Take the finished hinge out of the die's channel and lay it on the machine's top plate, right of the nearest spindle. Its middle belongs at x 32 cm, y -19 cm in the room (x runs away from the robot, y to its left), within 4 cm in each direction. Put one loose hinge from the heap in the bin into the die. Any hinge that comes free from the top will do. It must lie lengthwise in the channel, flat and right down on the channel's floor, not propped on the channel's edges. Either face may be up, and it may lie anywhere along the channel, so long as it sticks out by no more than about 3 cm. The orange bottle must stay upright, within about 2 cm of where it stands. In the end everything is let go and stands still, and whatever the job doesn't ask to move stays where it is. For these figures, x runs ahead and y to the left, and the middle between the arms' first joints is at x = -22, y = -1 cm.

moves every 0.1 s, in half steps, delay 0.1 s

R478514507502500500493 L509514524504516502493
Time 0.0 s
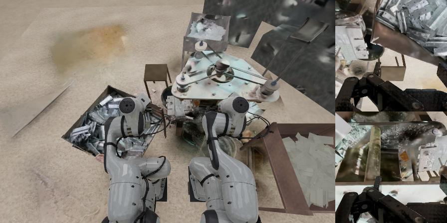C559 R574709375503588548400501503088e551665227 L456711377501589546400500501088e462665228

R455528514504500500493 L518526551508530504493
R439538519504500500487 L523538567510536502487
R443536517504500500493 L519536567508536502493
R447530518504500500487 L517530561510536502487
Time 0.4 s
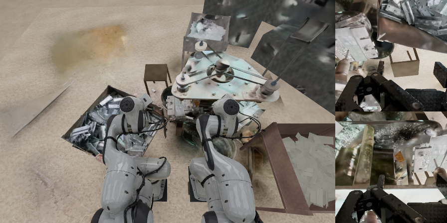C559 R565715378502587550400501503077e552664227 L459717386508586550402497522076e455659235

R447532520504500500492 L517530561510536504493
R445534521504500500487 L519532563510536504487
R445534519504500500493 L519532563508534504493
R445534519506500500487 L517530563508536502487
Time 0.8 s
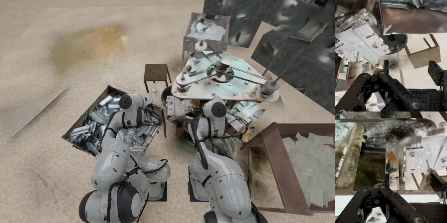C559 R554722381502586552400501502062e553662229 L463723398519583552412491546062e445652248

R445534519506500500493 L521530563510536502493
R445534519504500500487 L519530563510536502487
R445534519504500500493 L519532563510536502493
R449532522504500500486 L519532563508536502487
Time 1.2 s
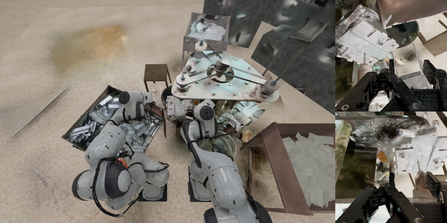C559 R543729385502584554400501502050e554657234 L467730411530581551427485567047e436648266

R451534520504500500491 L517532565508536502493
R455536522504500500489 L519532565508536504487
R457536524504500500494 L519530565510534504492
R463536526504500500492 L519532563510534502487
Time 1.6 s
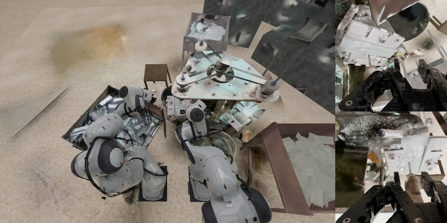C559 R533736389502583556400501502036e551651243 L472736423540579546448478582032e429648284

R469536527504500500500 L519534563510536502493
R473536529506500500494 L519534563508536502488
R475538529 L521530563508536502493
R479538531504500498495 L523534559508534502489
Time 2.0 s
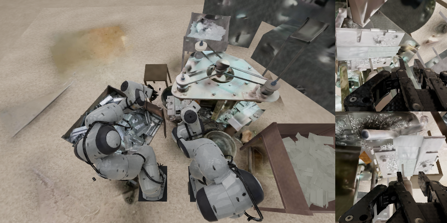C559 R526744393502581559400501501028e546645255 L476743435549577540471471591018e423652302

R484538535504500498500 L525536557508530502494
R488538535506500500500 L534538554506528502491
R490542534 L536538552506526504495
R493524522 L523524531504516502500
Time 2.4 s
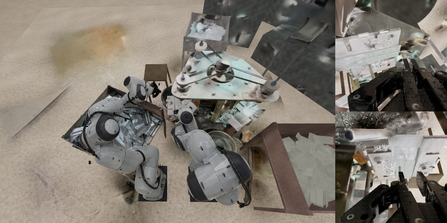C559 R523752400502579561400501501025e539642269 L483750446556576533492466594006e419660317

R493522524504502500500 L525524529504512500500
R493526526 L531530529504516502500
R495530522 L533528530502512502500
R497526526504498500500 L539528532502510500490
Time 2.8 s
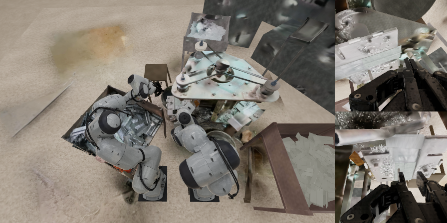C559 R522758404502578562400501502025e533642279 L489756452559576528503463593005e418667327

R495526526 L535528526504510502496
R495528520 L537530524502510500497
R497526524502500502500 L545532528502508500500
R493528528504500500500 L543530526504508502500
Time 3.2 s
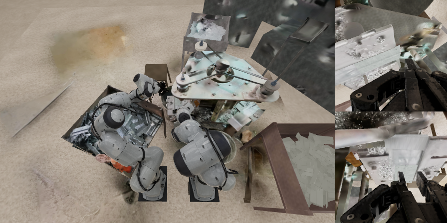C559 R522763408502577564400502501025e528643289 L497762457560576525509462592000e420673337

R495530524 L543530524502508502500
R497526524504500500500 L549534526502506500500
R493526524 L541530526502506500500
R497528524 L541530522504506500500
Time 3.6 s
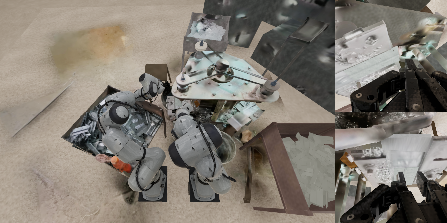C559 R521768413502576565400501501025e523646298 L507768461561576523515460591000e424678344

R499514516 L525518515
R495510512504500500500 L515512513502504500500
R496512510 L516512511
R499516512 L523516513500504500500
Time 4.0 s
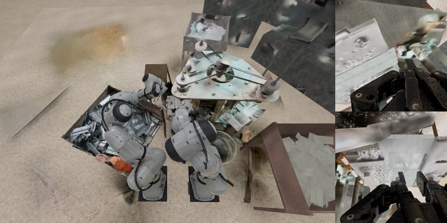C559 R520772416502575566400501501025e520648303 L512772463562575522518459589000e426682349

R497510512 L522516511
R498506510 L512508511502502500500
R500508506 L508506508
R500508506 L512510507
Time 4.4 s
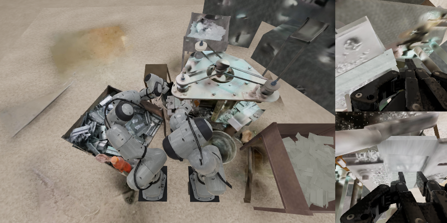C559 R520774417502574567400501501025e517651306 L516775465562575522519459589000e428685352

R498506508 L514510509500502502500
R498506510 L512508509
R500504506 L508504506
R500502502 L502502502
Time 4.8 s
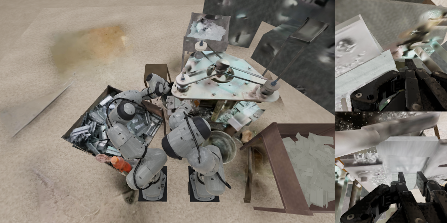C559 R520775418502574567400502501025e516652308 L518776466562575521520459589000e430686354

R500500502
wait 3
L508508500
L516516501
L520522501
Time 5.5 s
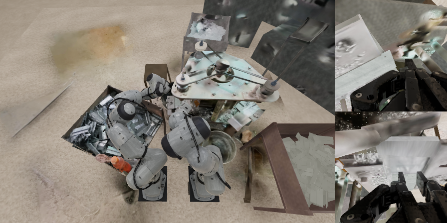C559 R520776419502574567400501501025e516652308 L519777466562576521520459589000e430687354

L518522503
L508510502
L502502502
L499498488
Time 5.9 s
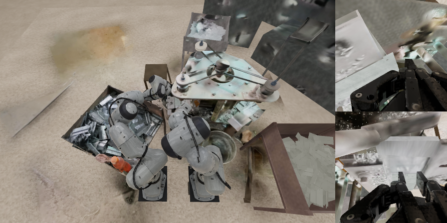C559 R520776419502574567400501501025e516652308 L522780466562575521520459589000e432689356

L501500472
L500498462
L498498462
L498500464
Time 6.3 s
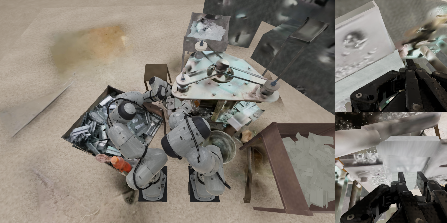C559 R520776419502574567400501501025e516652308 L522780461562575521520459589000e430687354

L500500464
L500498464
L500498462
L498498462
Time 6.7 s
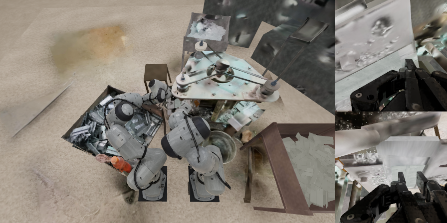C559 R520776419502574567400501501025e516652308 L523780454562575521520459589000e427684351

L500500462
L498500464
L500500464
L487474487
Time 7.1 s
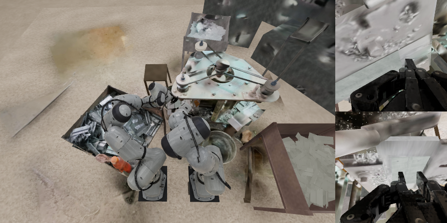C559 R520776419502574567400501501025e516652308 L523780447562575521520459589000e425681348

L475448511
L477458515
L492488502
L506508496
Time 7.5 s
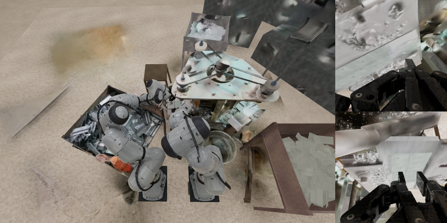C559 R520776419502574567400501501025e516652308 L519773448562576521521459589000e423678344

L504504500
hold
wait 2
R498512504 L470486499
R496524506496500500500 L442476497
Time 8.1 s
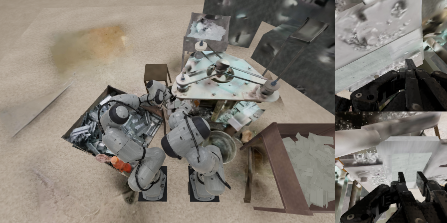C559 R520776419502574567400501501025e515652309 L519774448562575521520458589000e423678344

R494532510 L422470494
R494520508496500500500 L450480492
R496512504 L462482492
R500506500 L454478496
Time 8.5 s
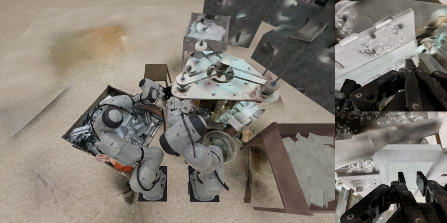C559 R519781420502576565400502501025e513655312 L507769448562575521520459589000e416677337

R500506500 L428472495
R500504500 L446480493
R500504500 L458486494500500500500
R500504498 L454488498498498502500
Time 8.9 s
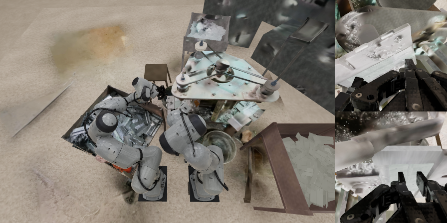C559 R519781420502576565400502501025e513655313 L495765447562576521520459589000e412676331

R500504498 L426482497498494504500
R500504498 L446486493
R500504498500500500476 L458494492498496506514
R500504498500500500476 L452500494496492508500
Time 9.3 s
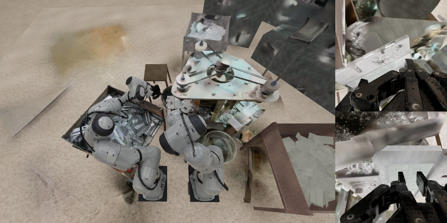C559 R519781420502576565400502501024e513655313 L484762447560577522518460590001e409675325

R500504496498500500478 L422496494496488510500
R498504496498500500487 L446496493496494506492
R500504496498500500495 L456502494496492508493
R500504496498500500495 L450508498493488512495
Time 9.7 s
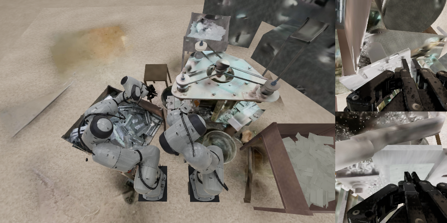C559 R519781421502575566400501501006e513656313 L473762446555580524514463592008e409672321

R500504496498500500495 L424508494493482516500
R500504496 L448504494496490510500
R500504496 L452508494496490510500
R500504496 L444512493493486512500
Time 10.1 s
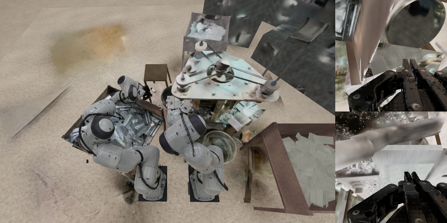C559 R519781421502575566400501501006e513656313 L461763445546585525508468594007e411668318

R500504494 L422512494491482516500
R500504496 L448506494494488510500
R500504496 L452508496494488510507
R500504496 L440512495493486512507
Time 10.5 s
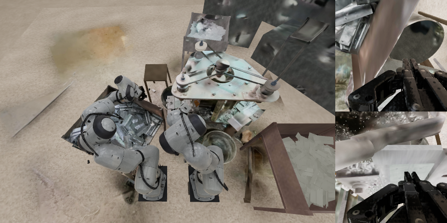C559 R519781421502575566400501501006e513656313 L449765444537589525501473596008e414664317

R500504496 L422512494493484516505
R500504496 L450506496496488510500
R499496488494502500495 L452508496496488510500
R495490480492502500495 L440510495493484512500
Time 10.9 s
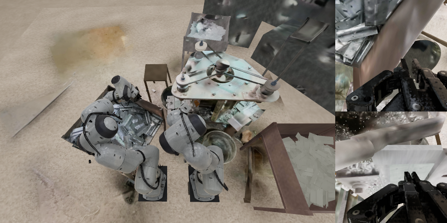C559 R519781421502576565400501501006e514655313 L437766443527593525493476597014e416662316

R493484474490502500495 L422512494491482516500
R497486484494500502495 L452508496494490510500
R491490480494506502495e515482473 L454508498494490510507
R485490469494510502495 L440510495493486512507
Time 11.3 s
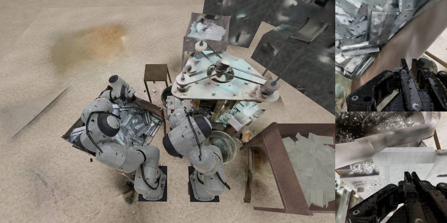C559 R518779417503579561400501503006e517651308 L425768442518596523485480597015e417661317

R480490455494512500495 L420512494493482516505
R488494467496508500495 L452508496496488510500
R495490472496508500495 L458518496496492508500
R496484468496510500495 L448528496496492506500
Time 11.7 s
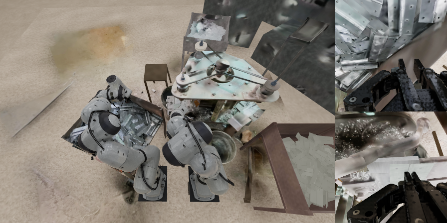C559 R515778410507581558400501510006e517649299 L413770441509597521477482596021e418661318

R486482453494510500495 L432536495496492508500
R490472449 L440544497
R506456456498498500495 L450548500
R508454456498494500495 L454546502
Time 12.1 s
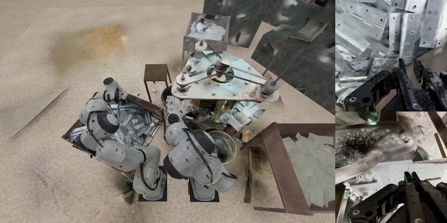C559 R513773403510582556401502514006e518648287 L401778439505598519474483595021e415665320

R504474464 L468532501
R503478474498498500495 L486510501
R505476478
R505478474498496502495
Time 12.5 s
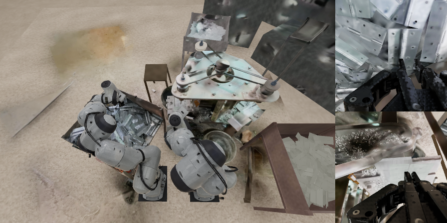C559 R514766397508582556401502512006e525645276 L396783440505598519474483595021e411670321

R503484476
R505488482
R503490484
R501490486498498498495
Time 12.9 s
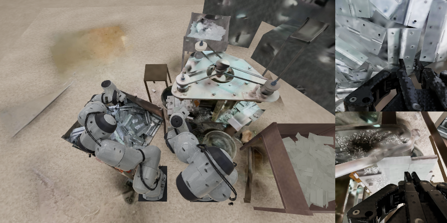C559 R514762394506583556401501510006e529644270 L396783440505598519474483595021e411669321

R503492484
R505492486
R503494486
R502500490
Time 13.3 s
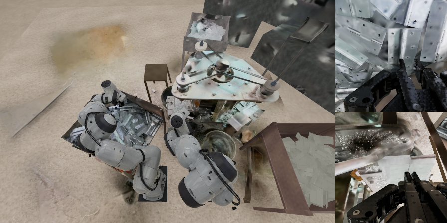C559 R514760392507583556400502509006e531645265 L396783440504598519474483595021e411669321

R502502494
R504504498
R502504498
R502504498
R500504496
R500504496
R500504496
R500504496
R500504496
hold
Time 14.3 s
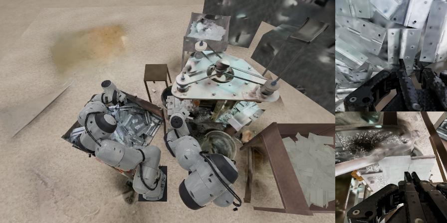C559 R514760391507583556400502509006e532645264 L396783439504598519474483595021e411669321

hold
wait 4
R511476486 L498518502505502486500
R521450473 L496536504507504474500
R519452473 L494538504507504474500
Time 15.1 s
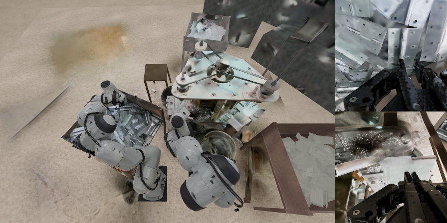C559 R516757390506583555400501509006e533646261 L396785439509598520474483595021e409671321

R519456473 L492534506507504478500
R529454477 L504524510507506478500
R525454481 L502522508505506480500
R519454475500498500495 L494528504505502488500
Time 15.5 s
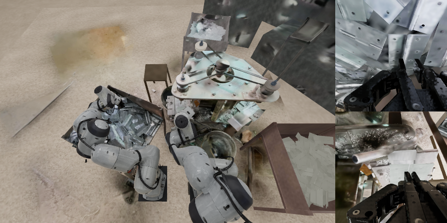C559 R520747385506583555400501509006e541651246 L395792440525594524474483595021e401682319

R527454479 L500522506
R529458485 L504512510
R525458483504498500495 L500514508
R535456488506498498495 L498512506
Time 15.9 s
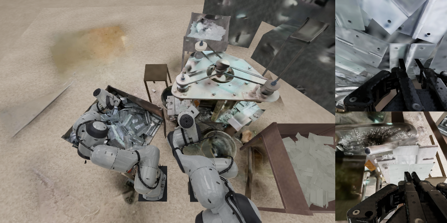C559 R524739381505583556400501508006e546658234 L395796441528593524474483595021e399686319

R534460492 L500508504
R532460494504498498495 L500506504
R540456500506496498495 L498506502
R540460500506498500495 L498506502
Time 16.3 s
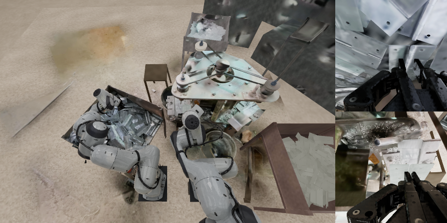C559 R531730379505581559400501506006e548665227 L395797441528593525474483595021e398687319

R538462500506498500495e491530476 L498506502500500498480
R542460508508498498495e487524483 L498506502500500498480
R540466508506498498495 L498506500500500500483
R536470510504498498495 L498506500500500500491
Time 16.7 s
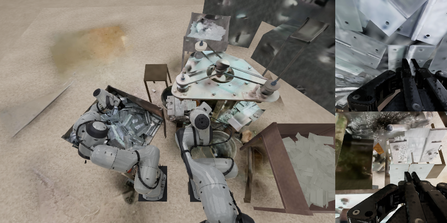C559 R539722380503578563400501504006e548670223 L395797441529593524474483595008e398688319

R539464516506498498495 L498506502502500500495
R552466538506498498495 L498506502502500500495
R546484552 L498504502502500500495
R535500568502500500495 L498504502
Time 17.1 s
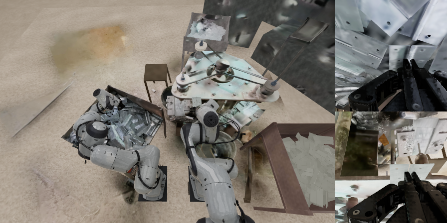C559 R547717385502576565400501502006e547667226 L395797441529593524474483595006e398688319

R535498570 L498504502
R522496541 L498504502
R518500543 L492498504
R522502553 L486494503
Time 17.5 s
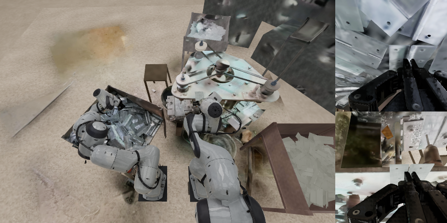C559 R553717396502576565400500502006e547653240 L395797441529593524474483595006e398688319

R524506551 L484492503
R523504555 L478486503
R520500553 L484486499
R518502543 L494490500
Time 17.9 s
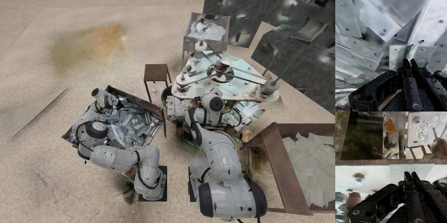C559 R557719406502575566400500502006e548646252 L391795441528593525473483595006e398687318

R514512535 L500466500
R505510522 L504444500
R503514518 L503424486
R503514518 L505426474
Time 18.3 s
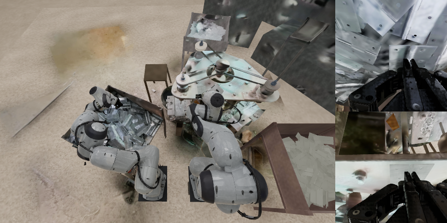C559 R559722412502576565400501502006e550642261 L391788441528593525474483595006e398685316

R502506510 L509438468
R500500504 L507462480
R500500504 L507468486
L506470490
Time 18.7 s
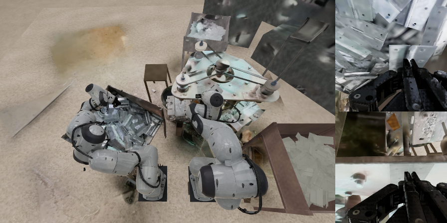C559 R559724414502576565400501502006e550641264 L391777436528593525474483595006e400678310

R500500502 L505464486
L503468484
L506478490
R500500502 L506482492
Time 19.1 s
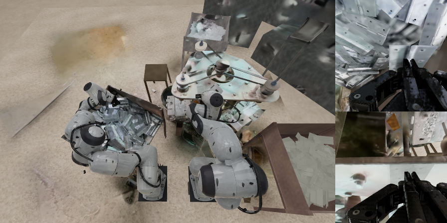C559 R559724414502576565400501502006e551641265 L391772434528593525474483595006e401675307

L504482492
L504482492
L504482492
L504484494
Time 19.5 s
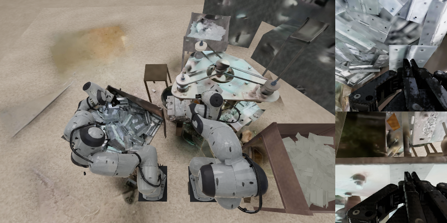C559 R559724414502575566400501502006e551641265 L392769433529593525474483595006e402674306

L504488494
L504494498
L504496500
L502496500
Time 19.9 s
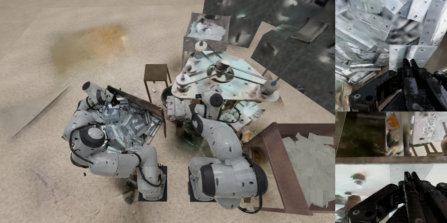C559 R559724414502575566400501502006e551641265 L392768432529593525474483595006e402673305

L502496500
L502496500
L502496500
L502496500
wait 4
R500500500500500498514 L527492485500490498495
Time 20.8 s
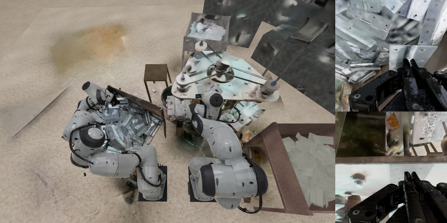C559 R559724414502575566400501502006e551641265 L392767432529592525474483595006e402672304

R500500500500500498508 L551482472502482496495
R502500500500500500508 L564478461502478496495
L541484470502484496495
R502502498500500500514 L539486476502484494495
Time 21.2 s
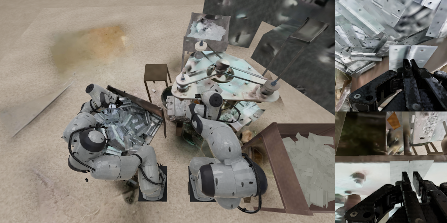C559 R559724415503575566400502502013e550641265 L401764427528592529462483591006e406666298

R498502498500500500514 L549482476502478494495
R498502498500500500511 L564480465502476494495
L545484472502484498495
R508488492 L541484476504484496495
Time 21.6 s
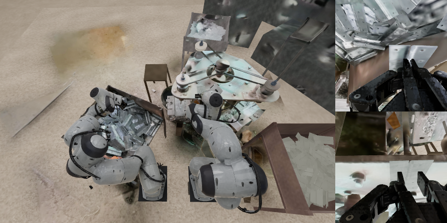C559 R559724415503575566400501502027e550641264 L411761421528590533449484585006e412660290

R515472487 L547482474504478494495
R517460481 L564480465502476494495
R511474486 L543486474502484498495
R525482487496494500500 L541486482502484496495
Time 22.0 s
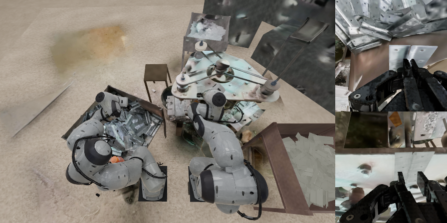C559 R561718412503575566400501502027e550643259 L422758415526589538437485577006e418654283

R545482486494492500500 L549486478502478492495
R555470481492490502500 L568486469504474494495
R529480485494494500500 L539490482504484498495
R531486485494492500500 L539492484502484498495
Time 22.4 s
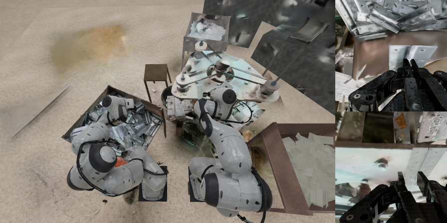C559 R570713409500577564400501498027e553644256 L432756410524587543426487566006e424651277

R547486482494490500500 L549490484502478494495
R567474475492488502500 L569492475504474494495
R561470477492486500500 L567498475504474494495
R555476479490488500500 L561496481504474494495
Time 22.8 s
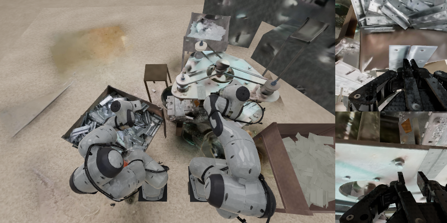C559 R580709405496580560400502491027e556645253 L443755406520586547416490554006e431647273

R559478479492488500500 L563496481504476494495
R537488488494492500500 L565500481504476494495
R510498498 L565498481504474494495
R492506506 L563498483504474494495
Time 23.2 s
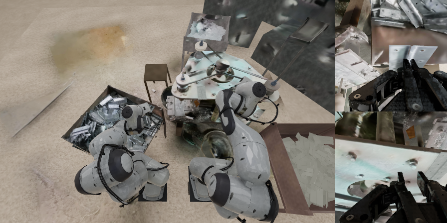C559 R590705402492582556401501484027e558645253 L457756401516584552408494538006e441644272

R498502504 L565500487504476496495
L566502491504480496495
L560502495502482496495
L562506499502484496495
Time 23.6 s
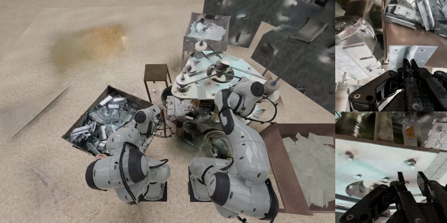C559 R589705402493582556401502484027e558645253 L470757397510583555403497522006e454640273

L564506503502486496495
L562508505502488498495
L560512511502490498495
L561512517502492500495
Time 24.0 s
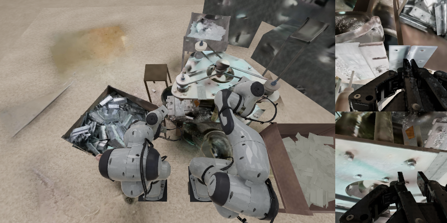C559 R589705402493582556401502484027e558645253 L482760397507583555401500513006e466638279

L561514519502494498495
L559514523
L557518525500498500495
L559520523
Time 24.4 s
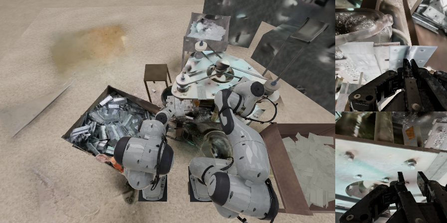C559 R589705402493583556401502484027e558645254 L494765399505583555400500509006e477638286

L561516527
L555516525500498500495
L559518523
L543510518
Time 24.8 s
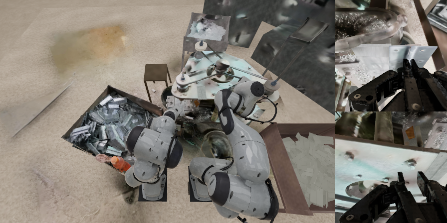C559 R589705402493583556401502484027e558645254 L505769403505584554400500508006e485640294

L531508515
L527508513
L531508513
L525504513500500502495
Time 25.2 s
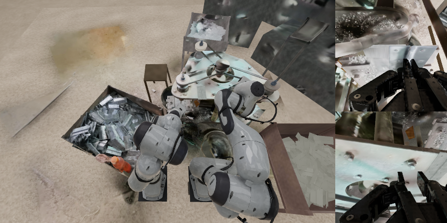C559 R589705402493583556401502484027e558645254 L511772405505584553400501508006e490641298

L520502511
L518502509
L516502509
L514502509
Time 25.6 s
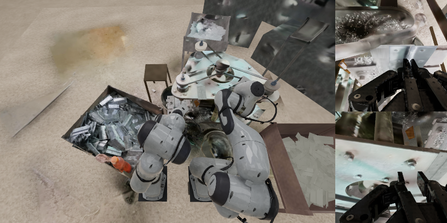C559 R589705402492583556401502484027e558645254 L515774406504585552400500507006e494642299

L516500511
L512502509
L508500506
L504496504
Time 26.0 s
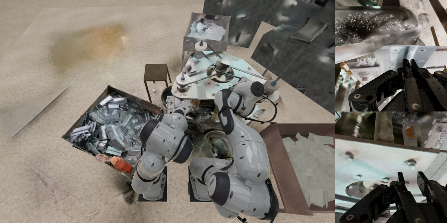C559 R589705402492583556401502484027e558645254 L517775407504585553400500507006e495643300

L504496504
L504496504
L504496504
L502496504
L502496504
L502496504
L502496504
L502496504
L502496502
hold
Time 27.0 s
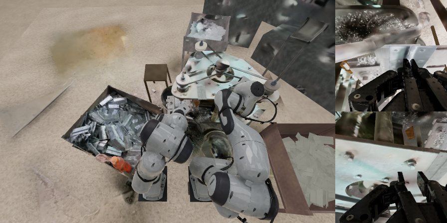C559 R589705402492583556401502484027e558645254 L517774407504585553400500508006e496643300

hold
hold
hold
L504514510500498498495
L507528518502500496495
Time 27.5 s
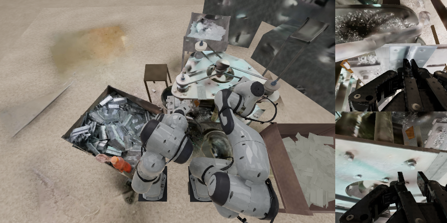C559 R589705402492583556401502484027e558645254 L517774407504585553400500507006e497644301

L508526534508498498495
L510514541510494498495
L514510541510490500495
L514510543512490499495
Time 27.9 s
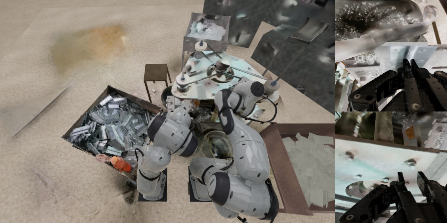C559 R589705402492583556401502484027e558645254 L519779414503582557400501504006e503648307

L505510528512496499495
L503512512512500499495
L500506502506500498495
hold
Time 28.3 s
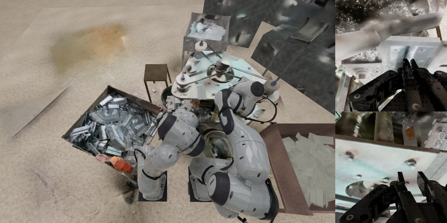C559 R589705402492583556401502484027e558645254 L520780418502577564400501502006e511654310

L500502500500500500514
L500500500500500500506
L500500500500500500516
L500500500500500500508
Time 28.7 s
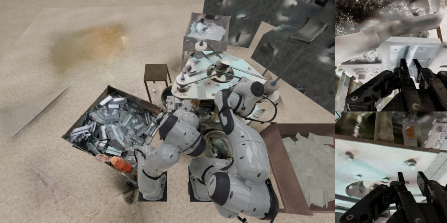C559 R589705402492583556401502484027e558645254 L520781418502577564400501502014e512654309

L495484480494502500509
L488468459490504502500
L481452443484506501500
L479450445482506501500
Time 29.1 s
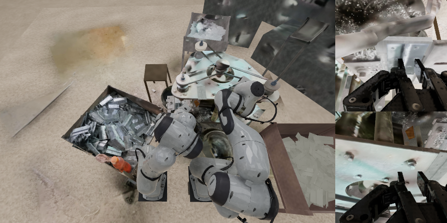C559 R589705402492583556401502484027e558645254 L518777414503579561400501504023e506649305

L472438447480506501500
L469426444478506503500e409462390
L459412432474506503500e410472360
L452398418468506501500e410484332
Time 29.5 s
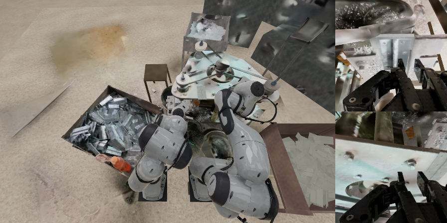C559 R589705402492583556401502484027e558645254 L514768407502584554400499506023e494642293

L467412426472506497500e421490358
L487432437476506491500e429494391
L502458452482506489500e443496433
L503484474490504494500e467498472
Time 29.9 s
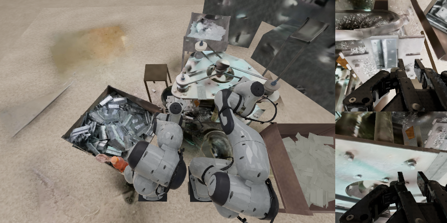C559 R589705402492583556401502484027e558645254 L509757400502589545400498507023e487641277

L498502494
L498506500
L498504500
L500504500
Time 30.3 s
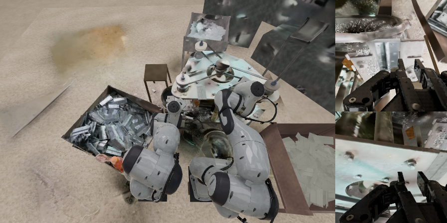C559 R589705402492583556401502484027e558645254 L509755398504590543400500508023e483640274

L500504500
L500504500
L498504500
L498504500
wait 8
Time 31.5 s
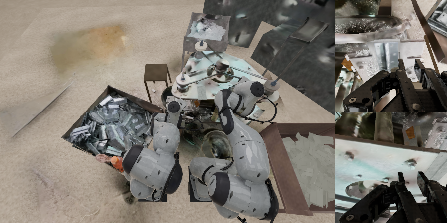C559 R589705402492583556401502484027e558645254 L509756398504590542400500508023e483640274

hold
hold
hold
hold
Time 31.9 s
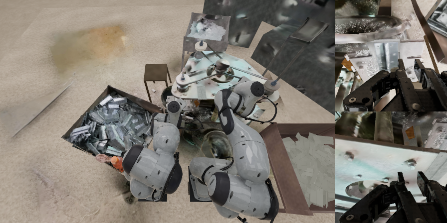C559 R589705402492583556401502484027e558645254 L509756398504590542400500508023e483640274

hold
hold
hold
hold
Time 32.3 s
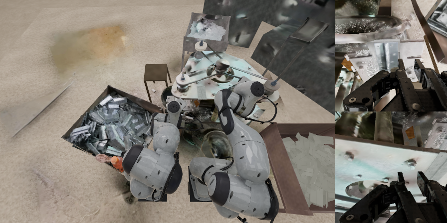C559 R589705402492583556401502484027e558645254 L509756398504590542400500508023e483640274

done
